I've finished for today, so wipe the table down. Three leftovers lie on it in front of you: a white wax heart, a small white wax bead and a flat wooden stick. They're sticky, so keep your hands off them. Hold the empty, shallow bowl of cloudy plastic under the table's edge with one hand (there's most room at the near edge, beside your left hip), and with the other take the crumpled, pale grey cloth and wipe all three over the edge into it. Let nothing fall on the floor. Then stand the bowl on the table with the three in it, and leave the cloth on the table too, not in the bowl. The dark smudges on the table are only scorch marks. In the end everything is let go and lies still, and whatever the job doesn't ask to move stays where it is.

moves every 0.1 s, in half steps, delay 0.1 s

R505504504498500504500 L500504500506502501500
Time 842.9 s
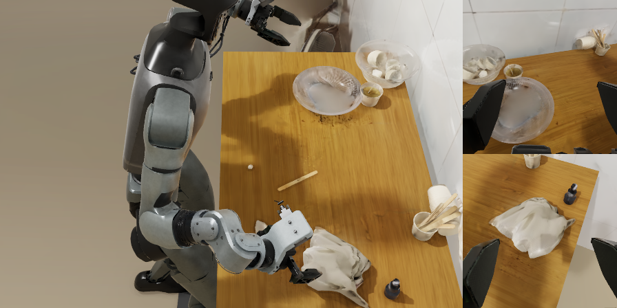C550 R537729385574559532538502408082e469717394 L538713522588527462462493408082e474723510

R507510507497498507500 L500510500510504500500
R519522514491498516495 L499522503521510502494
R527532518485498525495e527482469 L501530504531514503494e467486516
R533542523483498531492e542478466 L500538507537518504492e460482520
R533550531483498536494 L502536503537520501494
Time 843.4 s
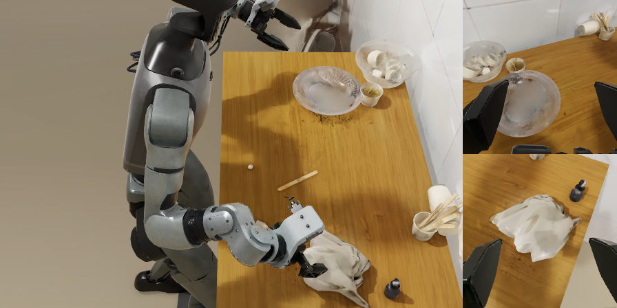C550 R540733389567568531541501409077e473716392 L537718522585535460457504410076e471722511

R533550533487498534493 L504534502539522500492
R528550522482500534495 L503538505543520502494
R518538512485500527500 L500540507544520504492
R512528504488500518500 L500540507543520502494e481480518
R507514495491502508500 L500540507543520502492e480478521
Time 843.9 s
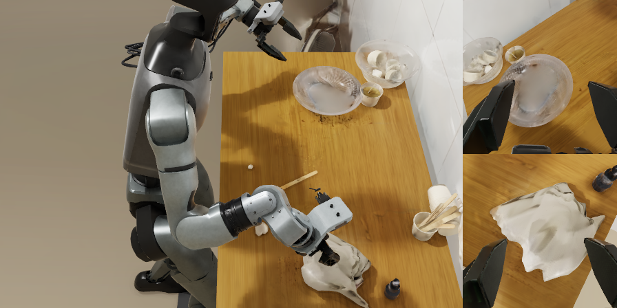C550 R547742397548583527545504411069e485713389 L538726523578548460443528423064e467719514

R507504493494502502500 L502540506541520503495
R506496491 L502538506540518502492
R508494490 L500540510543518502494
R508492490 L500540510543520502492
R508492490 L500540510544520504495
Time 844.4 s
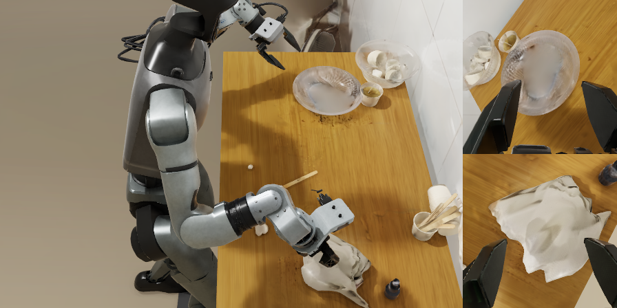C550 R547744397545585526545504411068e486712389 L538735524571562465432547444053e464716517

R504494492 L500540510542518505492
R504496495 L500540510542518505494
R502498496 L498538511541520503492
L498538511543520502495
L498538511541518503492
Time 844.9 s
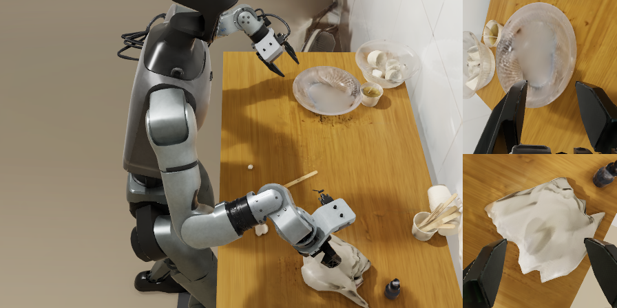C550 R548743396546585525544502410068e487712389 L538744525564573476424558471041e465715519

L500534510538516503494
L500524510528512502500
L500520510524510503495
L500516510521508502495
L501514509520508501500
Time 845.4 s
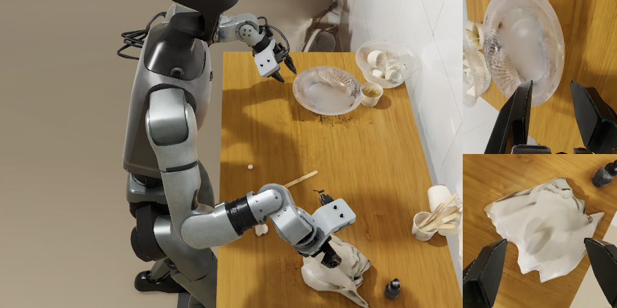C550 R548743396547585524544502410068e487712389 L538751526560579487420560493032e465714519

L501512509517508500500
L500510507514506500500
L500508507514504500500
L500508507514504500500
L502504506510504500500
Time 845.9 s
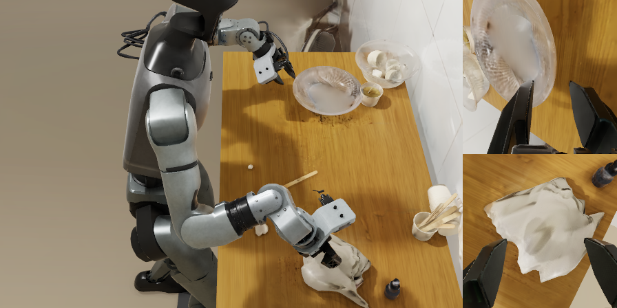C550 R548743396547585524544502410068e487712389 L537754526559581492419559504031e465714520

L502500506
L502498506
L502496506
L502496506
L502496506
L502496506
L501496504
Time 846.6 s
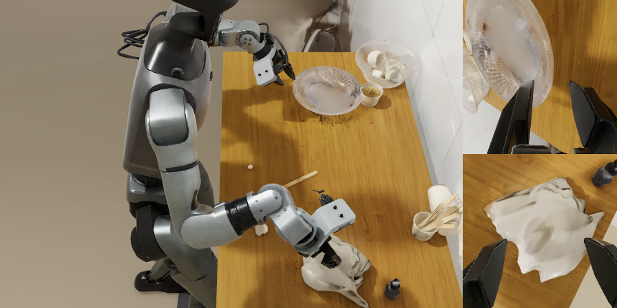C550 R548743396547585524544502410068e487712389 L537755527558581494419558507031e465714520

L501498504
hold
hold
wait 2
R506506501500504500500 L506508498
R513512501 L513518498
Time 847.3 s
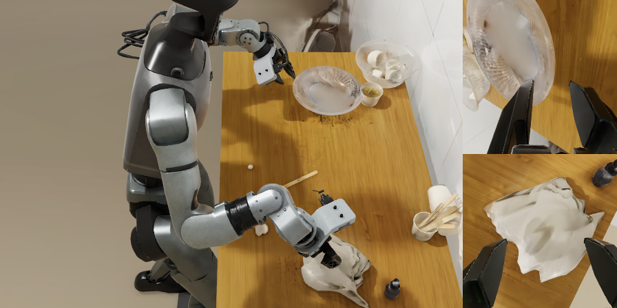C550 R548743396547585524544502410068e487712389 L538754527559581494419559507031e466714520

R518524505500506500500 L521532495
R519532506 L525542495
R515528507500502500491 L523544494
R512518504498500501491 L518542495
R508508504500500500465 L510532493499500503491
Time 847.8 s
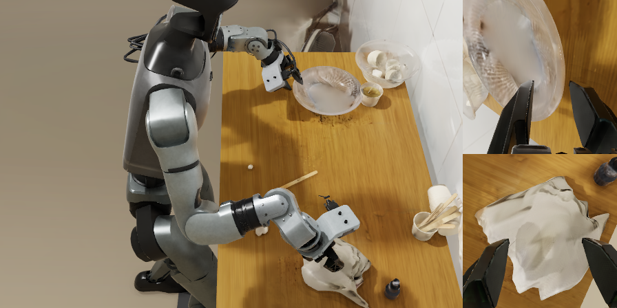C550 R550749396547585523540502408063e488714392 L543760527559580495420560507031e471716519

R505502504500498500469 L505522494498500501491
R502500506500498500460 L501510494498500501480
R501500504500498500462 L502504496500500500484
R502498503500498500462 L503502493500502500493
R502498506500498500462 L501502494
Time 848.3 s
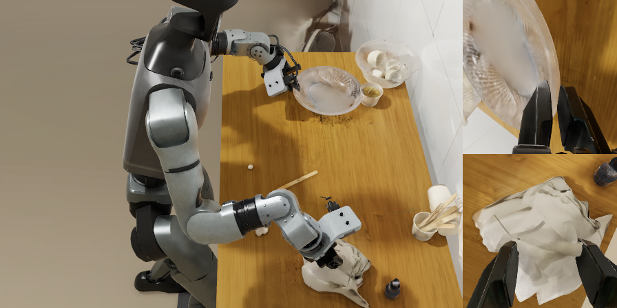C550 R551750396547585522540502408045e489714392 L544764527558581495419559507006e473717519

R501500504 L503500493
hold
L501500497500500500494
L500500500500500500494
hold
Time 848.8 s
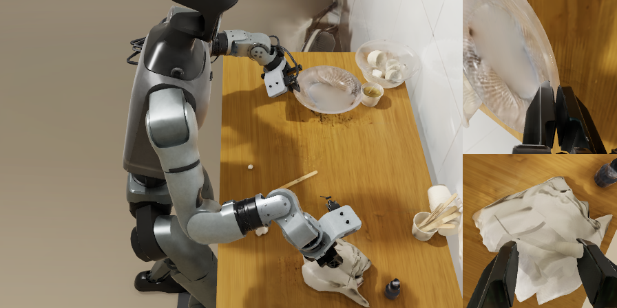C550 R551750397547586522541502409045e489714392 L545764526559581495420559508002e473717519

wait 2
L498500501
L498498501
L494488499
L492480498
L494474499
L498474501
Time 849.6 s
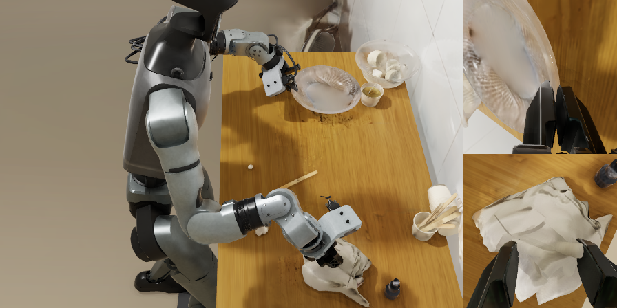C550 R551749397547585522541501409045e489714392 L543763526557582494419558508002e472717519

L501482502
L499484503500500500498
L498482501
L498480501
L498482501
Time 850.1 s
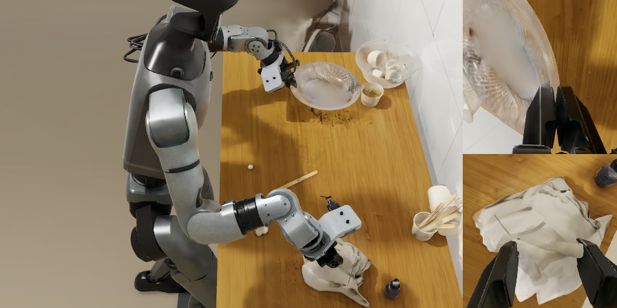C550 R551749397547585522541501409045e489714392 L542759526557582494418557508002e470716519

L501486502
L503490501
L504494502
L504496502
L501496502
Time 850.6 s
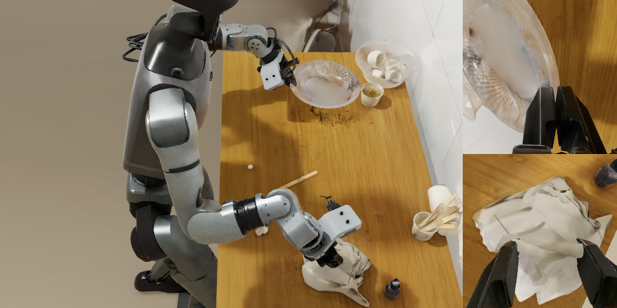C550 R551749397547585522541501409045e489714392 L542758526557582494418557508002e469716519

L501496502
L503496501
L503496501
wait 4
R499500503500496500490 L486500500
R498500504500490500490 L470500502500498500498
R496500508500480500490 L445500504
R494500509500474500490 L429500503500496500498
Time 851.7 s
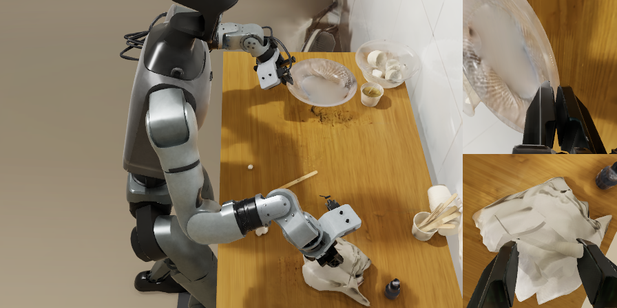C550 R551749397547585523544501410045e489714392 L538758527557582495419557507002e466715519

R492500510502474499490 L429496503499496498498
R495502513503474501490 L431494502501496497498
R496502515501472502490 L429494503
R496502515501470502490 L423496505501496497498
R498500511501478502490 L449498504
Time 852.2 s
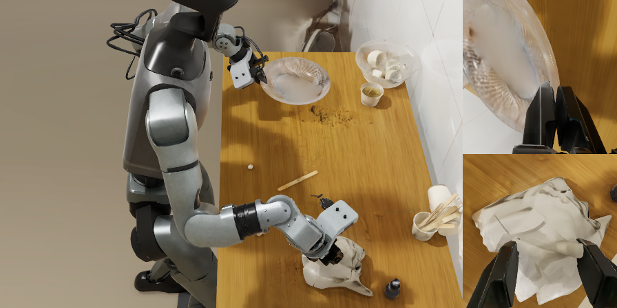C550 R550749399541585532560500420045e488712390 L521758528557582497418557504002e452710516

R499498513503480501490 L448500502
R501498516503476501490 L435500504501498502498
R501498519502472499490 L414504506501496504498
R502498513500480500490 L445502504
R501498516500480500490 L442502504501498502498
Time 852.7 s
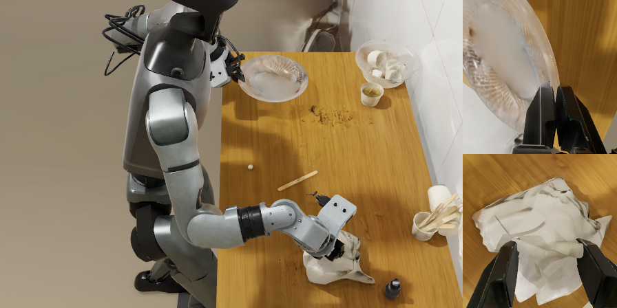C550 R550749402535585539573501432045e489711388 L507757529558581499419558502002e442703511

R503498518501476502490 L427504507501496502498
R503498522503472501490 L406508509501494504498
R500500514503480501490 L436506505
R499500520503480501490e510484490 L435506504501496504498
R501498526501478502490e515482490 L423504505501494504498
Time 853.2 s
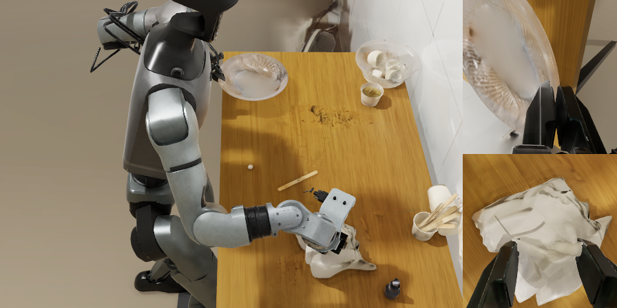C550 R550750406528585544584501445045e492709388 L495757530559581500419559501002e436697507

R502498535503472501490 L402506507501494504498
R501500526503480501490 L431506506
R499500530503482501490 L429506506501496504498
R498498543503478501490 L419506505500494507498
R499498554503474501490 L398506507500492507498
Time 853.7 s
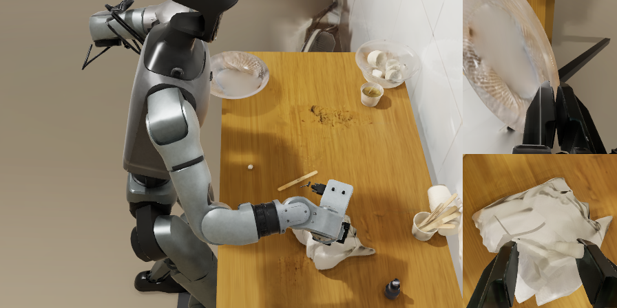C550 R551750413520585549592501460045e495707388 L482757531560580502420560500002e433693504

R501498536500482500490 L425506503500494507498
R497500538500486500490e516490501 L422506503500494507498
R495500545498486501490e517492503 L413504504500494507498
R493498563501482502490 L394506505498492508498
R495498545503488501490 L418506501498494508498
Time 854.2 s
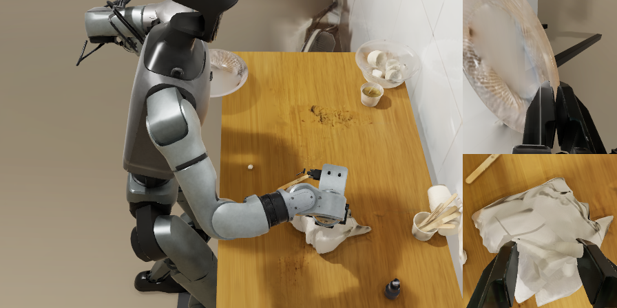C550 R550750423513585551597501474045e499707390 L468757532561579504420561499002e432689502

R495498542502492499490 L416510495498492511498
R494498548500494500490 L408512490498492511498
R496496554500492500490 L398516490499490513498
R495496557500492500490 L401528481499492516498
R494498562499492498490 L406540473499492520498
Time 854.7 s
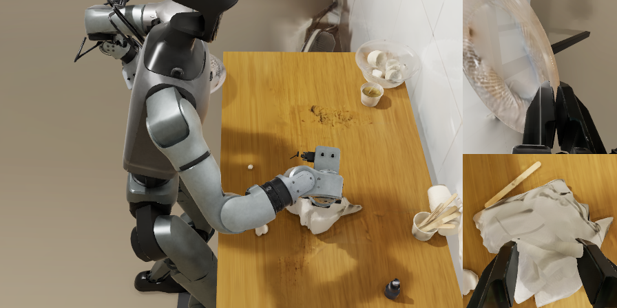C550 R548750435508585553598502482045e502708394 L454759532560580506420560496002e432689503

R495498549 L424534475498494518498
R495498549499494498490 L442546477498498521498
R497498558499492498490e522496528 L456564479496504522498
R498496550499492498490e521496524 L460552481498504521498
R496500551498490501490 L466550479498510521498
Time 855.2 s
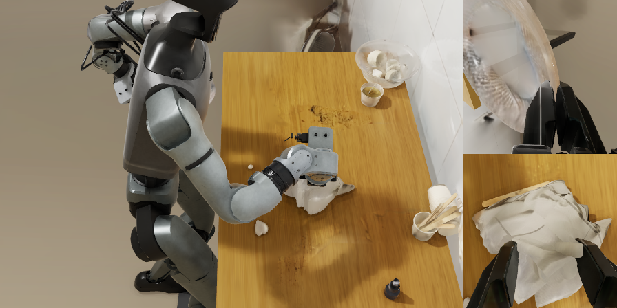C550 R546749448505585553599501489045e505709400 L448770529554584506416555496002e434695503

R492500566501484502490 L482554478498514521498e516520516
R496500554501486502490 L481544479497512517498e513514515
R498500550500482500490 L497528478498512511498
R499500562500474500490 L521522471496516505498
R499498554500478500490 L520514476498514504498
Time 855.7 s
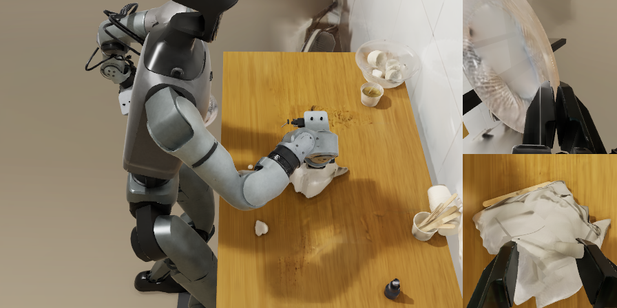C550 R545749460499585553600501500045e510708408 L451780526549587501413549505002e437700506

R492502552500474500490 L527512472497516502498
R489500558500468500490 L533510467498518501498
R490500548500472500490 L523508470497514502498
R481500547499472503490 L519506465497512502498e497494502
R471500557499468503490 L522508458496514501498e498494504
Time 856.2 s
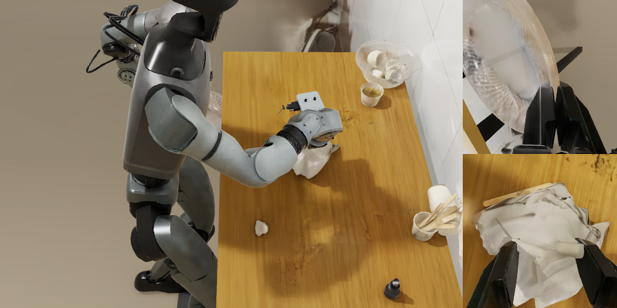C550 R543749472489585551598500521045e514705419 L463781522553585494417553516002e438702506

R460498569501464502490 L530506455495514496498
R458500558501468502490 L522506458496512498498
R465500541501478502490 L511504466497508499498
R471498532501484502490 L497504475498506504498
R473496528501486502490 L489506481499504506498
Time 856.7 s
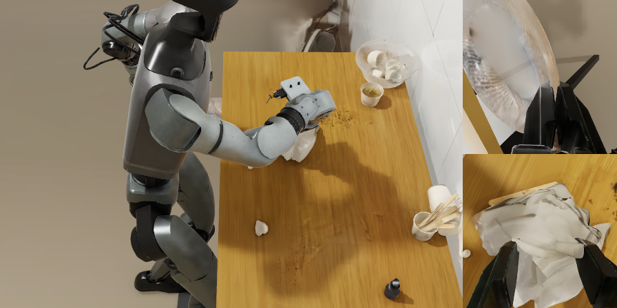C550 R535750484477585548591501542045e515702428 L472782516558581488422559522002e438702506

R475496527500488500490 L486506483499502506498
R480496524500490500490 L484506484499502506498
R484498519500492500490 L483506485497502507498e499494506
R489498515500494500490 L482506488497502507498e500492507
R487496514500494500490 L480504489497500507498
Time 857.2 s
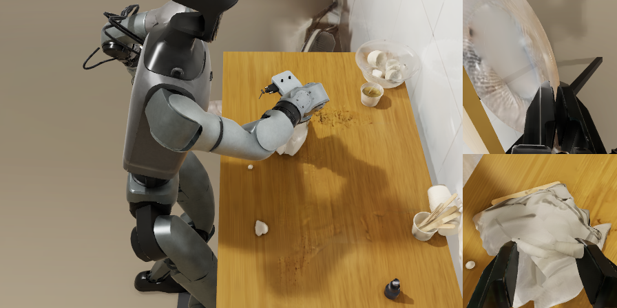C550 R531750488473585546587501548045e514702432 L474782514558581487423559525002e438702506

R487496514500494500490 L479504490497498507498
R487496514500494500490 L477504491497498507498
R489496512500494500490 L475504493497498507498
R492496510 L481504494499498506498
R497496507 L488502496
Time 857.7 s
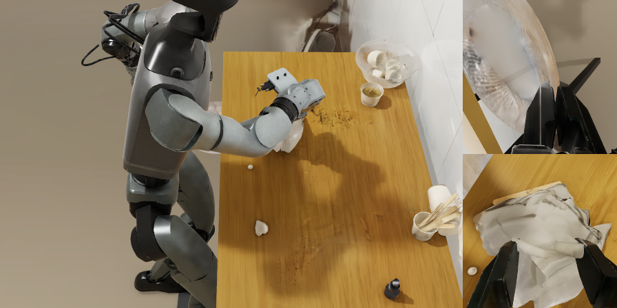C550 R528750491472585545586502551045e513701433 L472782513556581487422558524002e438702507

R498496504 L493502497
R498496504 L496500498
R498496504
R498496504
R499498503
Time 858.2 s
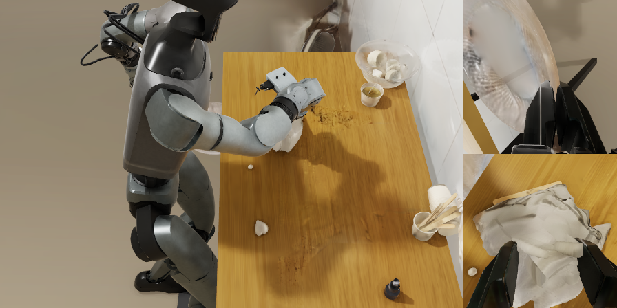C550 R528749491471585545585501552045e513701434 L471782513556582487421557523002e438701506

hold
hold
hold
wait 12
R492500506500498500490
R486500512500494500490
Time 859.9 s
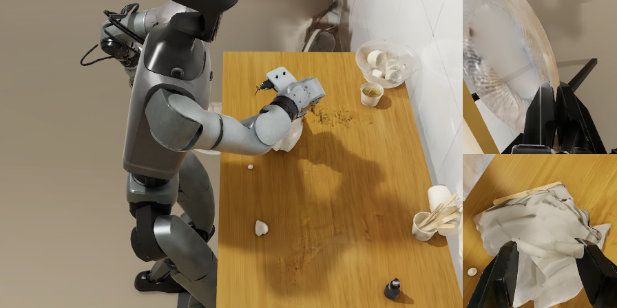C550 R528749491471585544585501552045e513701434 L471782513556582487421557524002e438701506

R472500522500488500490
R460500527500484500490
R453502530499482498490
R450502530499482498490
R452504526498482497490
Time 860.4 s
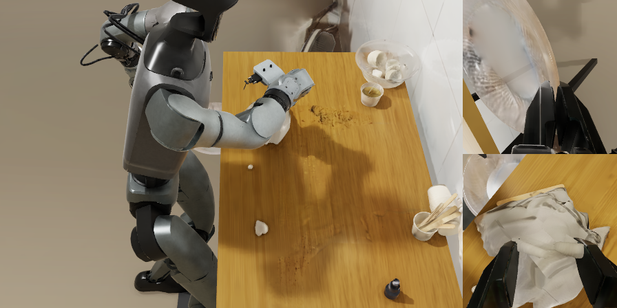C550 R519749497466584542579502561045e511700439 L471782513556582487421557524002e438701506

R454504522498484497490
R456504521498486497490
R456504521498486497490
R456506518499488498490
R461506514499488498490
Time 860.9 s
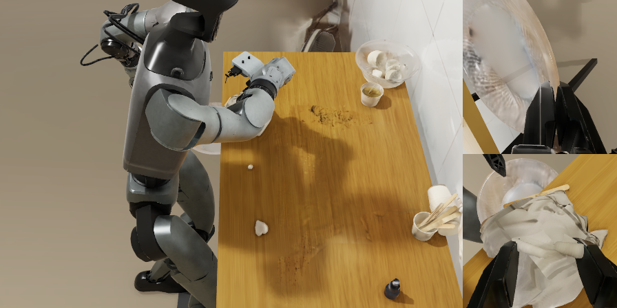C550 R508748504461584537570501571045e508700444 L471782513556582487421557524002e438701506

R485506503499496498490
R504506492498504497490
R537504477499514498490
R558504465499520498490
R571502458499524498490
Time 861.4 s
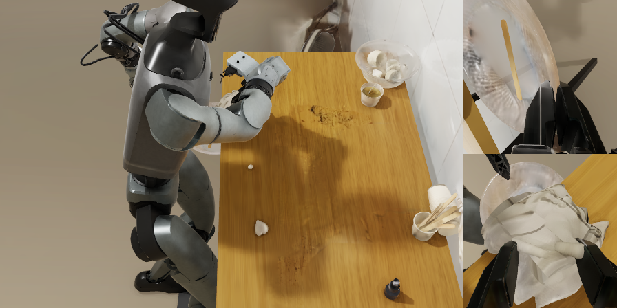C550 R508749503462584538571501570045e507701443 L471782513556582487421557524002e438701506

R569500459500524500490
R548500471500518500490
R552502469500518500490
R558502465500520500490
R564502458501522502490
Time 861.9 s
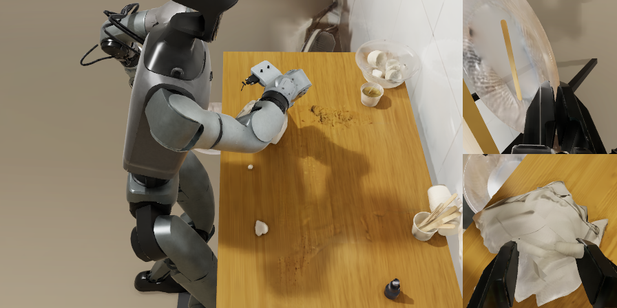C550 R522749495469585543581500559045e512702436 L471782513556582487421557524002e438701506

R565500457501524502490
R568498458501524502490
R565498457500524500490
R562500450500524500490
R560500442500526500490
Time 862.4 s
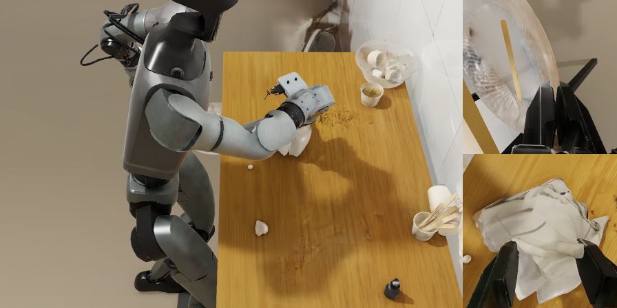C550 R535749485476585547590501544045e515701430 L471782513556582487421557524002e438701506

R552500442500524500490
R544500438500524500490
R541500433500524500490
R540500431500524500490
R534498430501522502490
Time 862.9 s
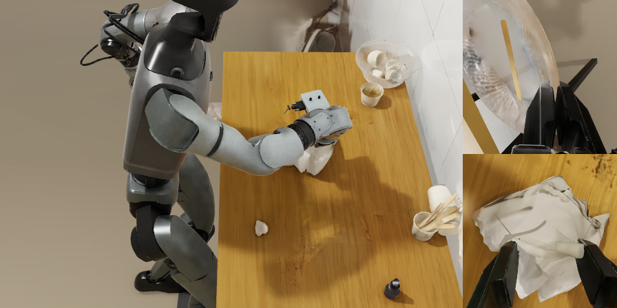C550 R547750472485585550596501527045e516701421 L471782513556582487421557524002e438701506

R532498427501520502490
R529498429500520500490
R520498428502516499490
R516498421502514499490
R511496422500510500490e490492444
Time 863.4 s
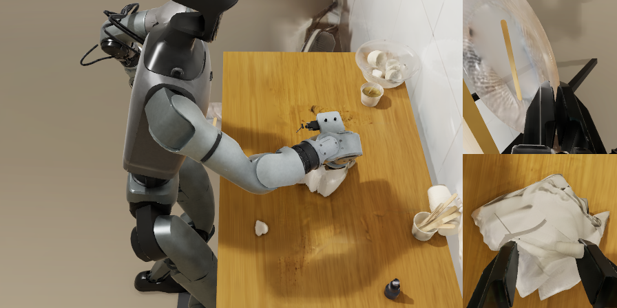C550 R552750456492585552599501513045e515702410 L471782513556582487421557524002e438701506

R510496423500510500490e491488448
R504498422500508500490
R505498426502508499490
R507498422502510499490
R508496417502510499490
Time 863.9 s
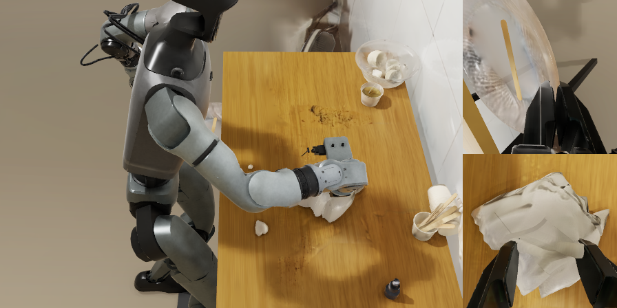C550 R554750439496585553600501506045e512700400 L471782513556582487421557524002e438701506

R508498417500512500490
R507498415500512500490
R506498413500512500490
R506498413500510500490
R497498415500510500490
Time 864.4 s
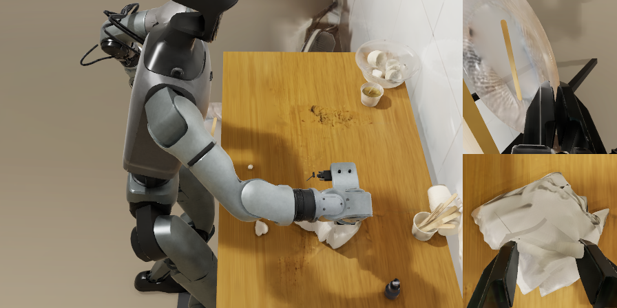C550 R555750422499585553600501500045e510699394 L471782513556582487421557524002e438701506

R489498410500512500490
R486496417500512500490
R474498423500512500490
R461498422500512500490
R458496429499510498490
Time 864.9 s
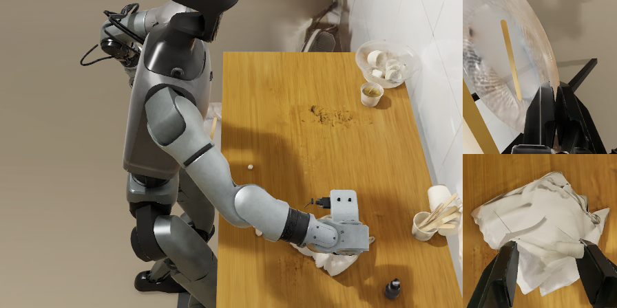C550 R551750405502585553600502493045e506697389 L471782513556582487421557524002e438701506

R454494444501510497490
R443494449501512497490
R454492461499512498490e445474455
R451488478501514497490e440464459
R438494487502516499490
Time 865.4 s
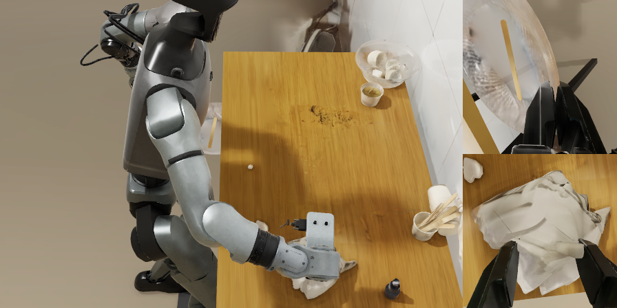C550 R540750394507585552599501486045e493695379 L471782513556582487421557524002e438701506

R437496493501514502490
R447490498501516497490
R449490494499520496490
R451492492499520498490
R466490497499518496490
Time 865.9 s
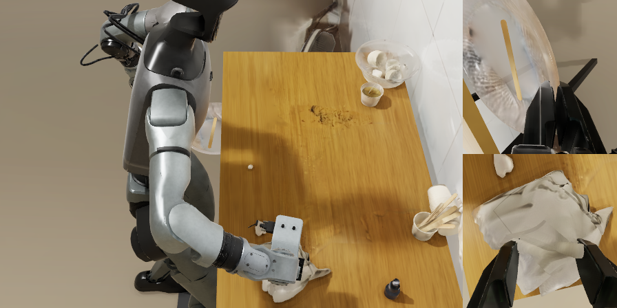C550 R524750393511585552597503474045e480686373 L471782513556582487421557524002e438701506

R472490495499516496490
R473492492498516497490
R481494494498512497490
R484494491497510499490
R487496492497508499490
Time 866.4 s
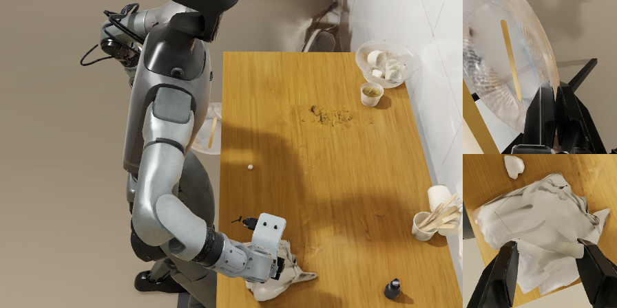C550 R517750393518584551593502464045e474679371 L471782513556582487421557524002e438701506

R485498489496508501490
R483498490496508501490
R483498490496508501490
R486498490496506501490
R493500490
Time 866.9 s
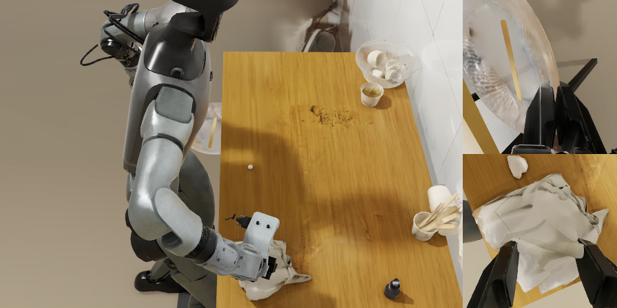C550 R514749393521584550591501459045e473675372 L471782513556582487421557524002e438701506

R495500489
R496502488
R496502488
R495502486
R494502487
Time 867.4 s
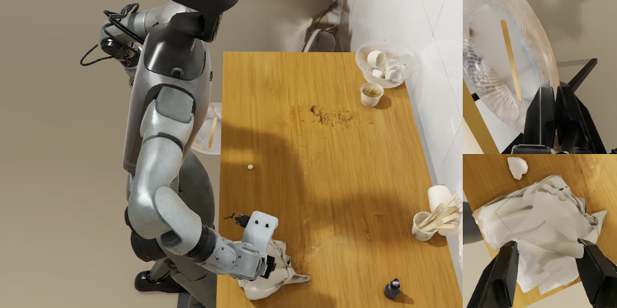C550 R514749393522584550591501458045e473674372 L471782513556582487421557524002e438701506

R495502489
R498500494
R499500496
hold
hold
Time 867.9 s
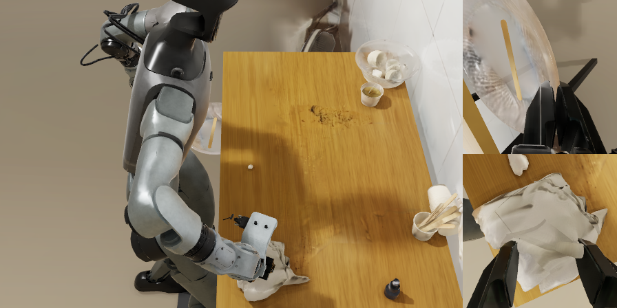C550 R514749393521585548591501458045e473674372 L471782513556582487421557524002e438701506

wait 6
R500500510
R499500520
R497500546502496499490
R496500568
R499500583503494501490
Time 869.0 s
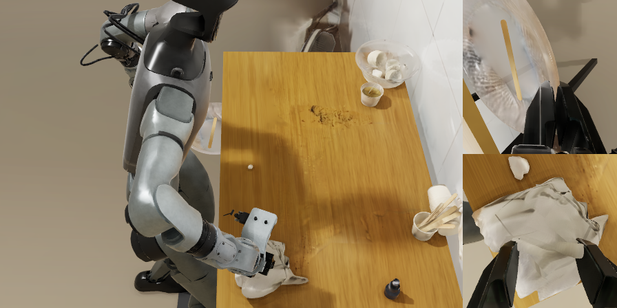C550 R514749396522585548591500458045e474674372 L471782513556582487421557524002e438701506

R497502587499494503490
R496502561
R492504559
R499502569501494502490
R499500562501494502490
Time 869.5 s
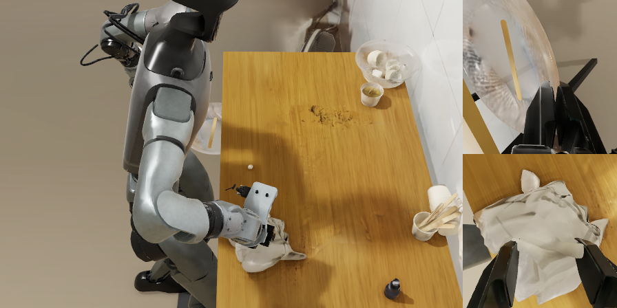C550 R515749412521585549591501459045e475678372 L471782513556582487421557524002e438701506

R497504558498492501490
R498504567498492501490
R499500559500492500490
R497502556497490502490
R499502566498488501490
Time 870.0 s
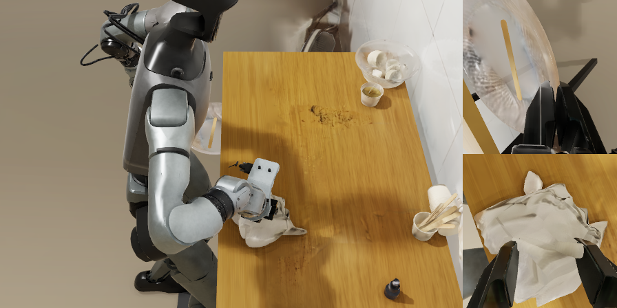C550 R517749425519585550593501463045e481689373 L471782513556582487421557524002e438701506

R499500559500490500490
R496504554497488502490
R501502568498484501490
R499500559501486502490
R495504552499486503490
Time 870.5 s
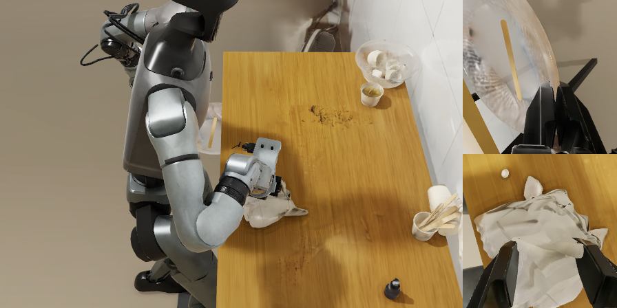C550 R519749439515585551596500471045e491699380 L471782513556582487421557524002e438701506

R498502564498482501490
R500498560502482499490
R496502554498482501490
R497500566500478500490
R499496559501480497490
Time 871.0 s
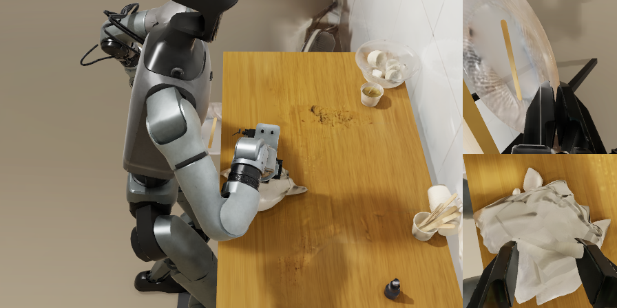C550 R519749451508585552598502482045e500705389 L471782513556582487421557524002e438701506

R498500553499478498490
R498498557501476497490
R498496560502478496490
R495498549501480497490
R495496545502482496490
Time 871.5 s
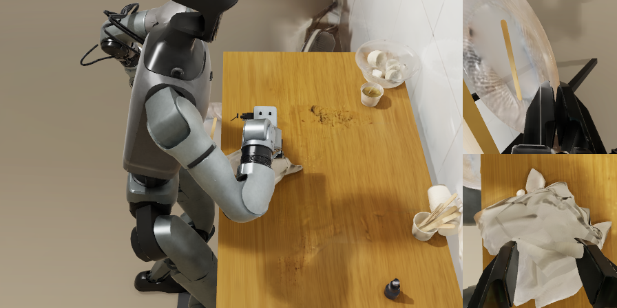C550 R518750462499586552600503496045e508706399 L471782513556582487421557524002e438701506

R495494542502482496490
R496492539504484495490
R498492533504486495490
R499492527504488495490
R499490527504488495490
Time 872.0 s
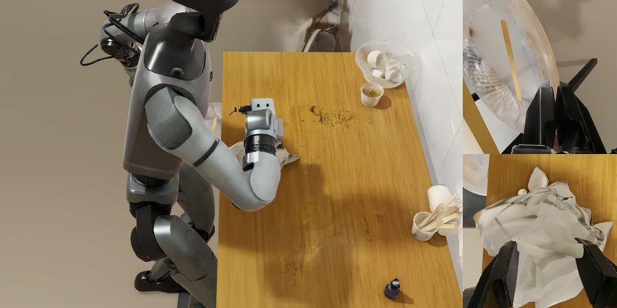C550 R517750468495586551600503505045e511705405 L471782513556582487421557524002e438701506

R498490528504488495490
R496490529504488495490
R497490527504490495490
R499490523505492497490
R500490517505494497490
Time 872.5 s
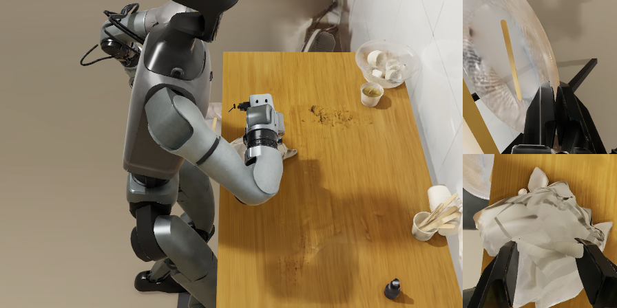C550 R516750471493586551600503509045e512705408 L471782513556582487421557524002e438701506

R500490514504494495490
R502490513504494495490
R500490514504494495490
R500488514504494495490
R500492510502496496490
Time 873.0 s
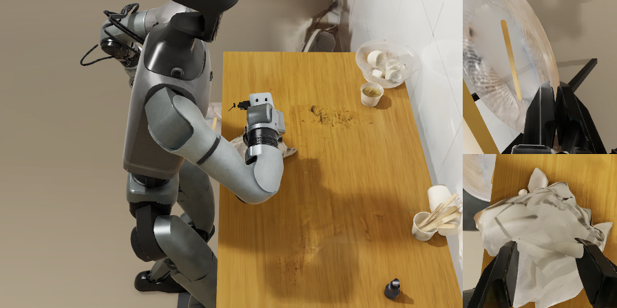C550 R516750472492586551599503511045e513705408 L471782513556582487421557524002e438701506

R502494506
R501496502
hold
hold
hold
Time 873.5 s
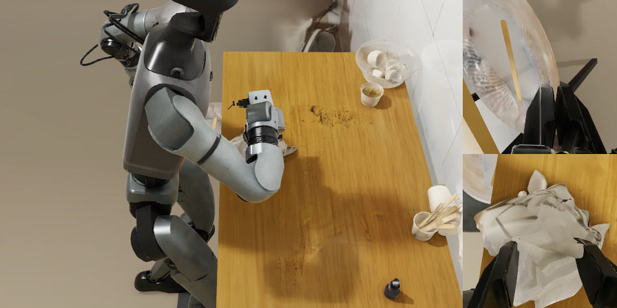C550 R516749473492585552599501512045e513704409 L471782513556582487421557524002e438701506

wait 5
R497500507500496500490
R496500512500494500490
R491502526500486500490
R488504535500480500490
R484504543500474500490
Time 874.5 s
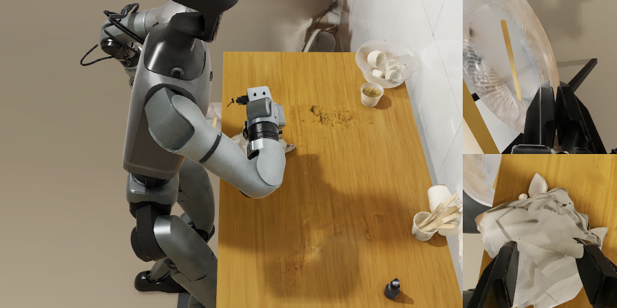C550 R516749476490585551598501518045e514703412 L471782513556582487421557524002e438701506

R481506542498474501490
R479506544498474501490
R478508542498474501490
R478508542500476500490
R475506541500476500490
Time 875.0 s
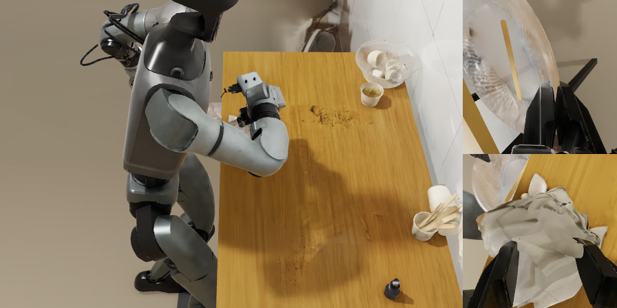C550 R511748487480585549593501538045e517700422 L471782513556582487421557524002e438701506

R474504540498476501490
R473504538498478501490
R473506535498480501490
R477506530500482500490
R486506522499488498490
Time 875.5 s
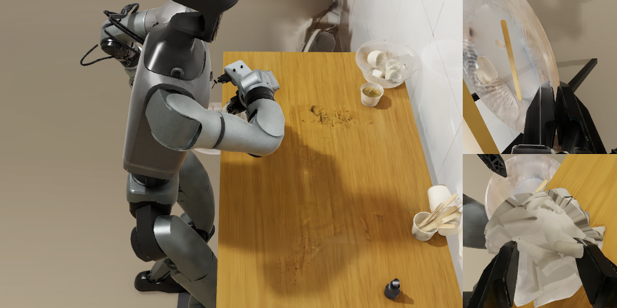C550 R504748496470585544584501554045e515698433 L471782513556582487421557524002e438701506

R488504518499490498490
R487504516500492500490
R487502514500492500490
R491504511500492500490
R491502511500492500490
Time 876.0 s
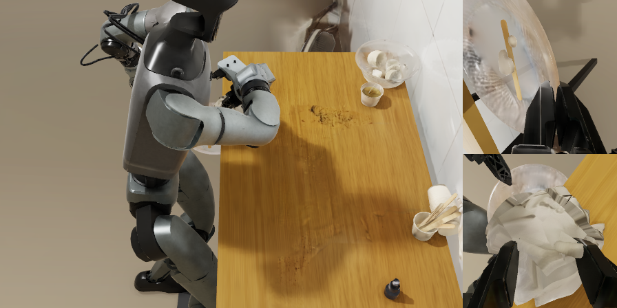C550 R501749501468585542580501560045e513698438 L471782513556582487421557524002e438701506

R491504511498494501490
R490502510498494501490
R493502507
R497504502
R500504500
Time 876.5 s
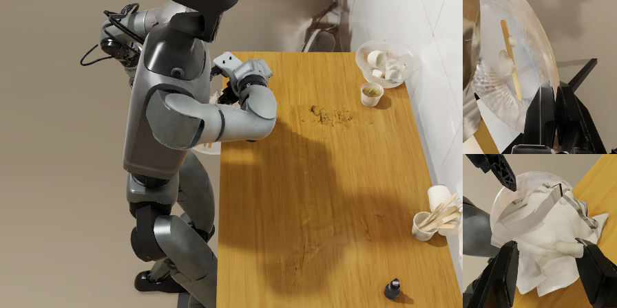C550 R498748503465585540577502564045e512697441 L471782513556582487421557524002e438701506

hold
hold
hold
hold
hold
hold
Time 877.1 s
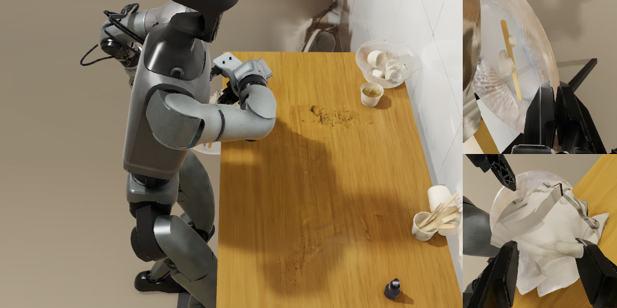C550 R498749503465585540577501564045e512697441 L471782513556582487421557524002e438701506

hold
hold
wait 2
R508500494500502500490 L492500506499498503498
R515500487500504500490 L485500510
R530498472500508500490 L467498526500492507498
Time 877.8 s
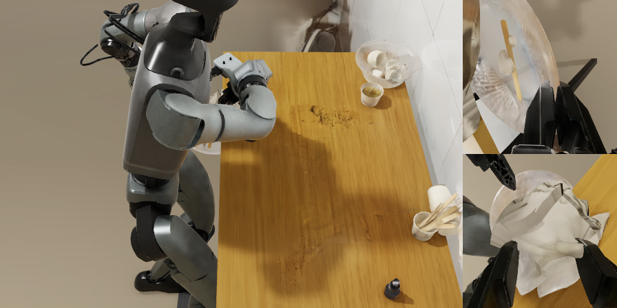C550 R499749502465585540577502564045e512697440 L471782513555582487421557523002e438701506

R543498460500514500490 L451498539501486509498
R551496455500518500490 L440496544502480511498
R551494455503516501490 L433496544504480512498
R550494456503516501490 L426492541504478512498
R548494457504516502490 L421490537502476513498
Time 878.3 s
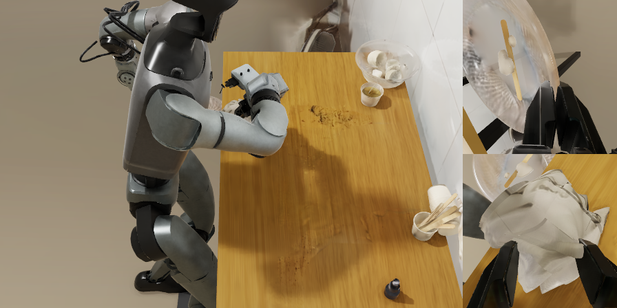C550 R510750492471586543584501555045e517697430 L460781520551586493416552516002e437699507

R531492471502510503490 L441492524501482509498
R534492472502510503490 L442484521500480507498
R541492464502514503490 L435478523502478506498
R555492453503518501490 L440458522501476502498
R555492453503518501490 L458440520502478496498
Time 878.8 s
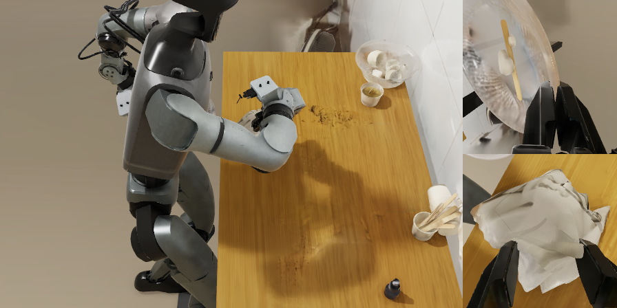C550 R521750483476586546590501545045e519697421 L446778525547588501412547502002e436697507

R551492458504516502490 L483426517500482490498
R550492460504516502490 L504422517501484484498
R542492469503512501490 L532432522500492483498
R531492478503508501490 L555440530503498483498
R518492490 L570460527501504487498
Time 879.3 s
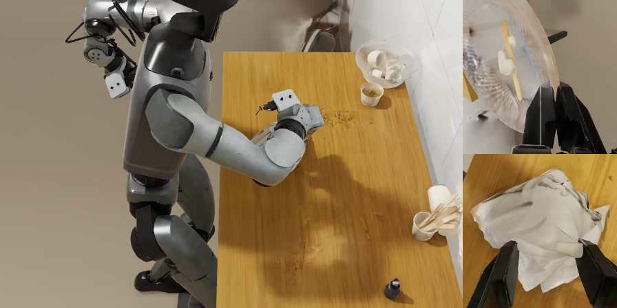C550 R531750474481585548594501534045e519696413 L444763529552585507415552493002e433686506

R512494496 L581472522500504490498
R507494500 L569482518501504494498
R507494500 L568488511
R506492501 L573494508502502499498
R506492501 L581496508502502499498
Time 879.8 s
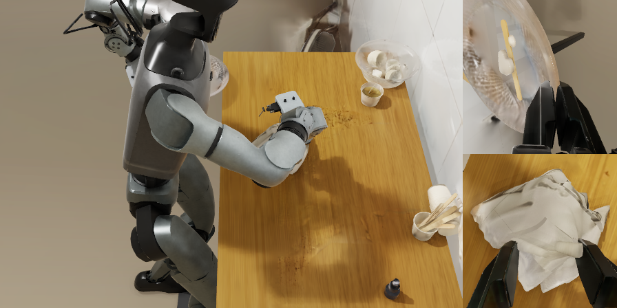C550 R532750473481585549594501534045e519696412 L459759532556583505418556496002e433682508

R504494502 L581496508502504499498
R503496501 L587496506
L584496505
L585496507503502498498e513514523
L585496507e518516526
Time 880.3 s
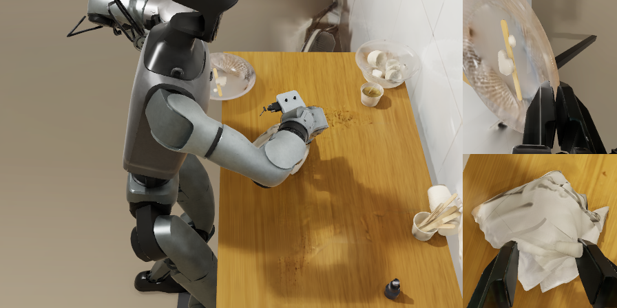C550 R532750473482585550594501533045e519696412 L476759532556583503417556499002e434684510

L583498504501502497498
L583500501499502498498
L582500502
L576498501
L548496503
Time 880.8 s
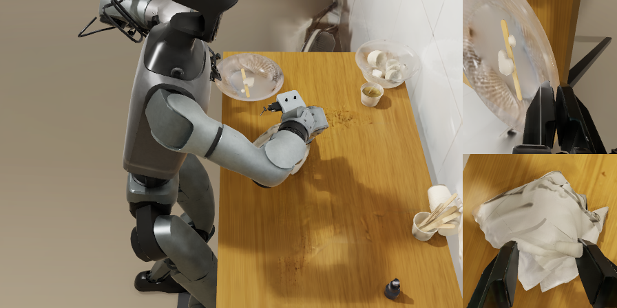C550 R533749473482585550594501533045e519696412 L494759532557582502418557502002e439689516

L540502502500500500498
L540506502
L543506502
L532508504
L524504503
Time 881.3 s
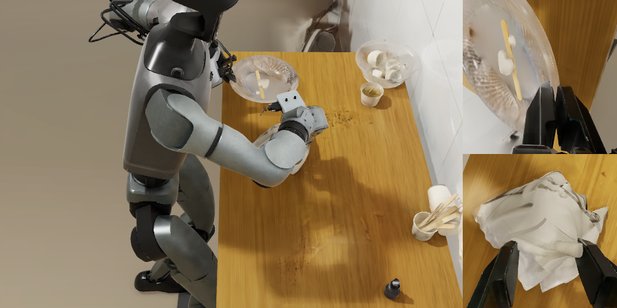C550 R533749473482585550594501533045e519696412 L503760532556583501417556502002e443694519

L517506503
L515508504
L515510504
L515510504
L512506504
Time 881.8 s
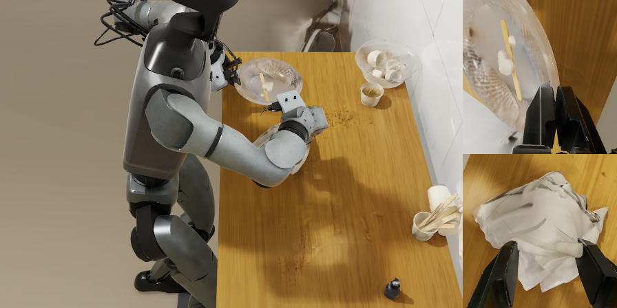C550 R533749473482585550594501533045e519696412 L506763532556583501417556501002e445697519

L509506503
L505506504
L502506503
hold
hold
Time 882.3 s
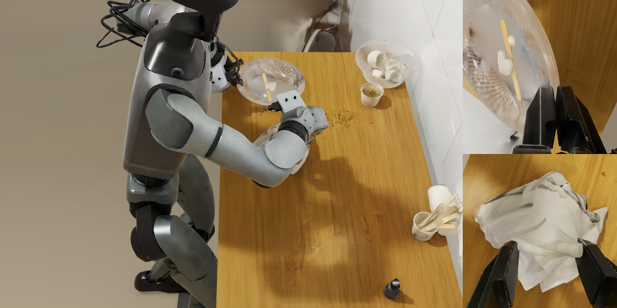C550 R533749473482585550594501533045e519696412 L507764532558582502418558501002e446698520

hold
hold
hold
hold
hold
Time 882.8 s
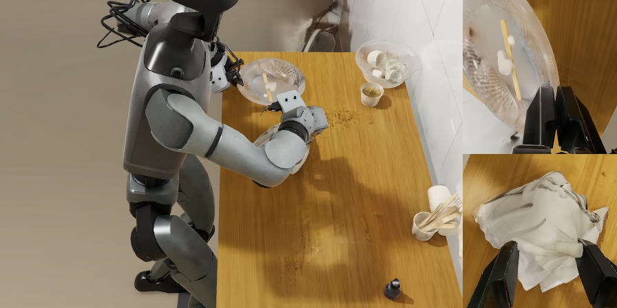C550 R533749473482585550594501533045e519696412 L508764532558581502419558501002e446699520

hold
hold
hold
R500500500500500500504 L500500500500502500514
L500500500500502500508
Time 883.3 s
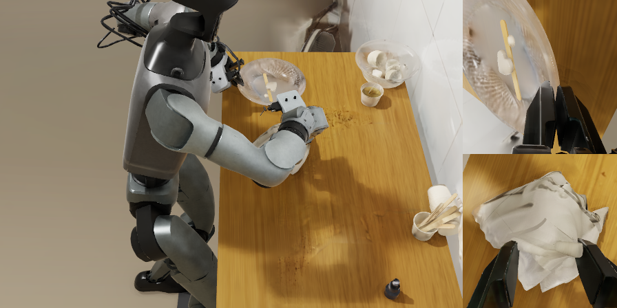C550 R533749473482585550594501533045e519696412 L508764532557582501418557501004e446699520

R500500500500502500490
L506494498
R500500500500500500504 L506494498
L504496499
R500500500500500500516 L504496499501500497513
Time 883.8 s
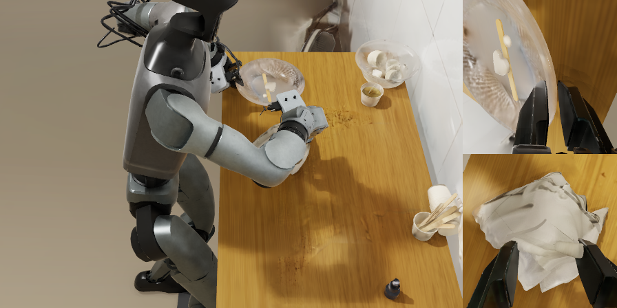C550 R532749473482585550594501533045e519696412 L507765532556583501417556502010e446698520

R500500500500500500516 L503498501502500499513
R500500500500500500510 L503498501500500500508
hold
hold
hold
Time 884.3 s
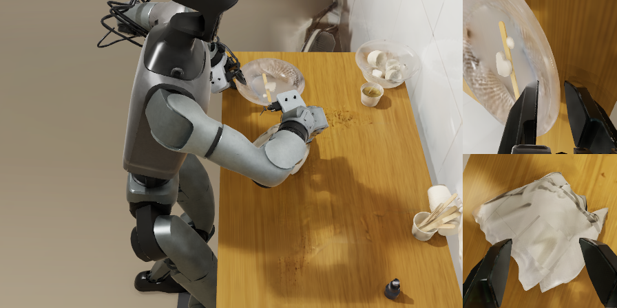C550 R533749473482585550594501533059e519696412 L507764532557582501418557502022e446698520

hold
R501496497 L496496501
R501492494 L493490500
R504472488 L480470499
R506454481 L473452497
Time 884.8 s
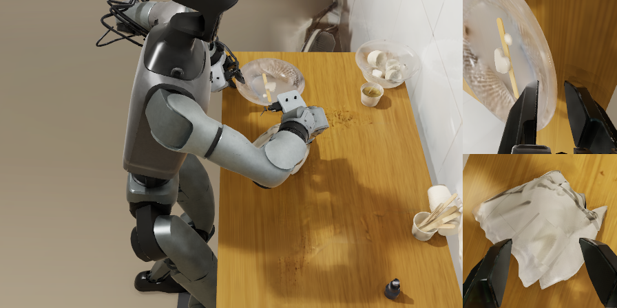C550 R533748472482585550595501533059e519695411 L506763533556583502417556502022e445697519

R507442475 L469440494
R506438477 L474434494
R502448482 L482444495498500494500
R501460487 L489456495498500494500
R499478496 L497476495
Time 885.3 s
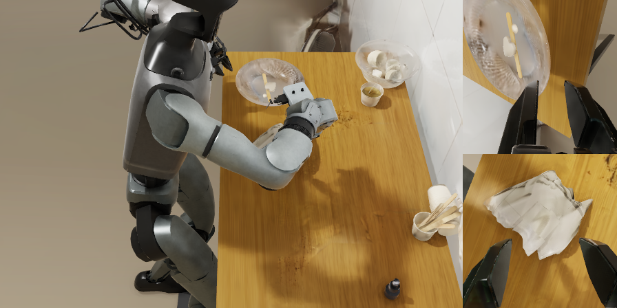C550 R535737466482585550594501533059e520689405 L498752533556583502417556502022e439686517

R500490500 L499488496
L502496496
hold
hold
hold
hold
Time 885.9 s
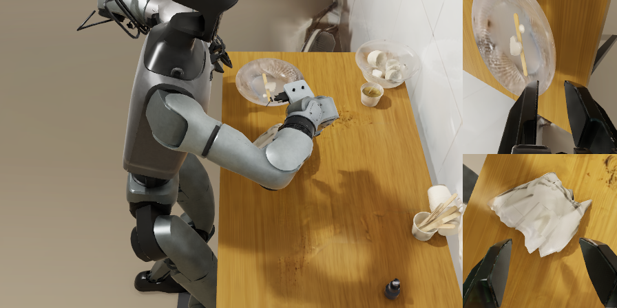C550 R535735466482585550594501533059e520688404 L498750533557582502418557502022e438685516

hold
hold
hold
hold
hold
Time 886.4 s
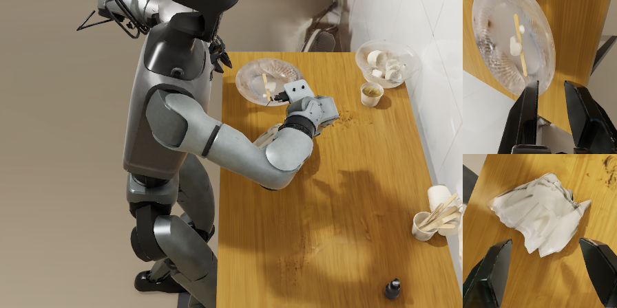C550 R535735466482585550594501533059e520688404 L498750532557582502418557502022e438684516

hold
hold
hold
hold
hold
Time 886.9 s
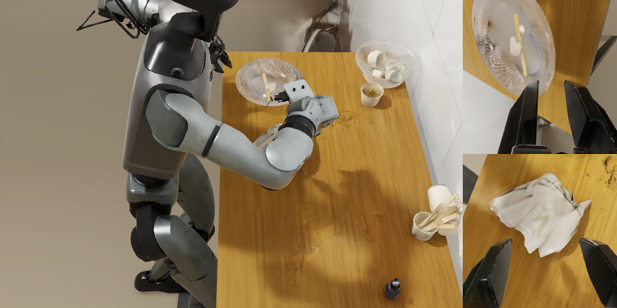C550 R535735466482585550594501533059e520688404 L498750532557582502418557502022e438684516

done
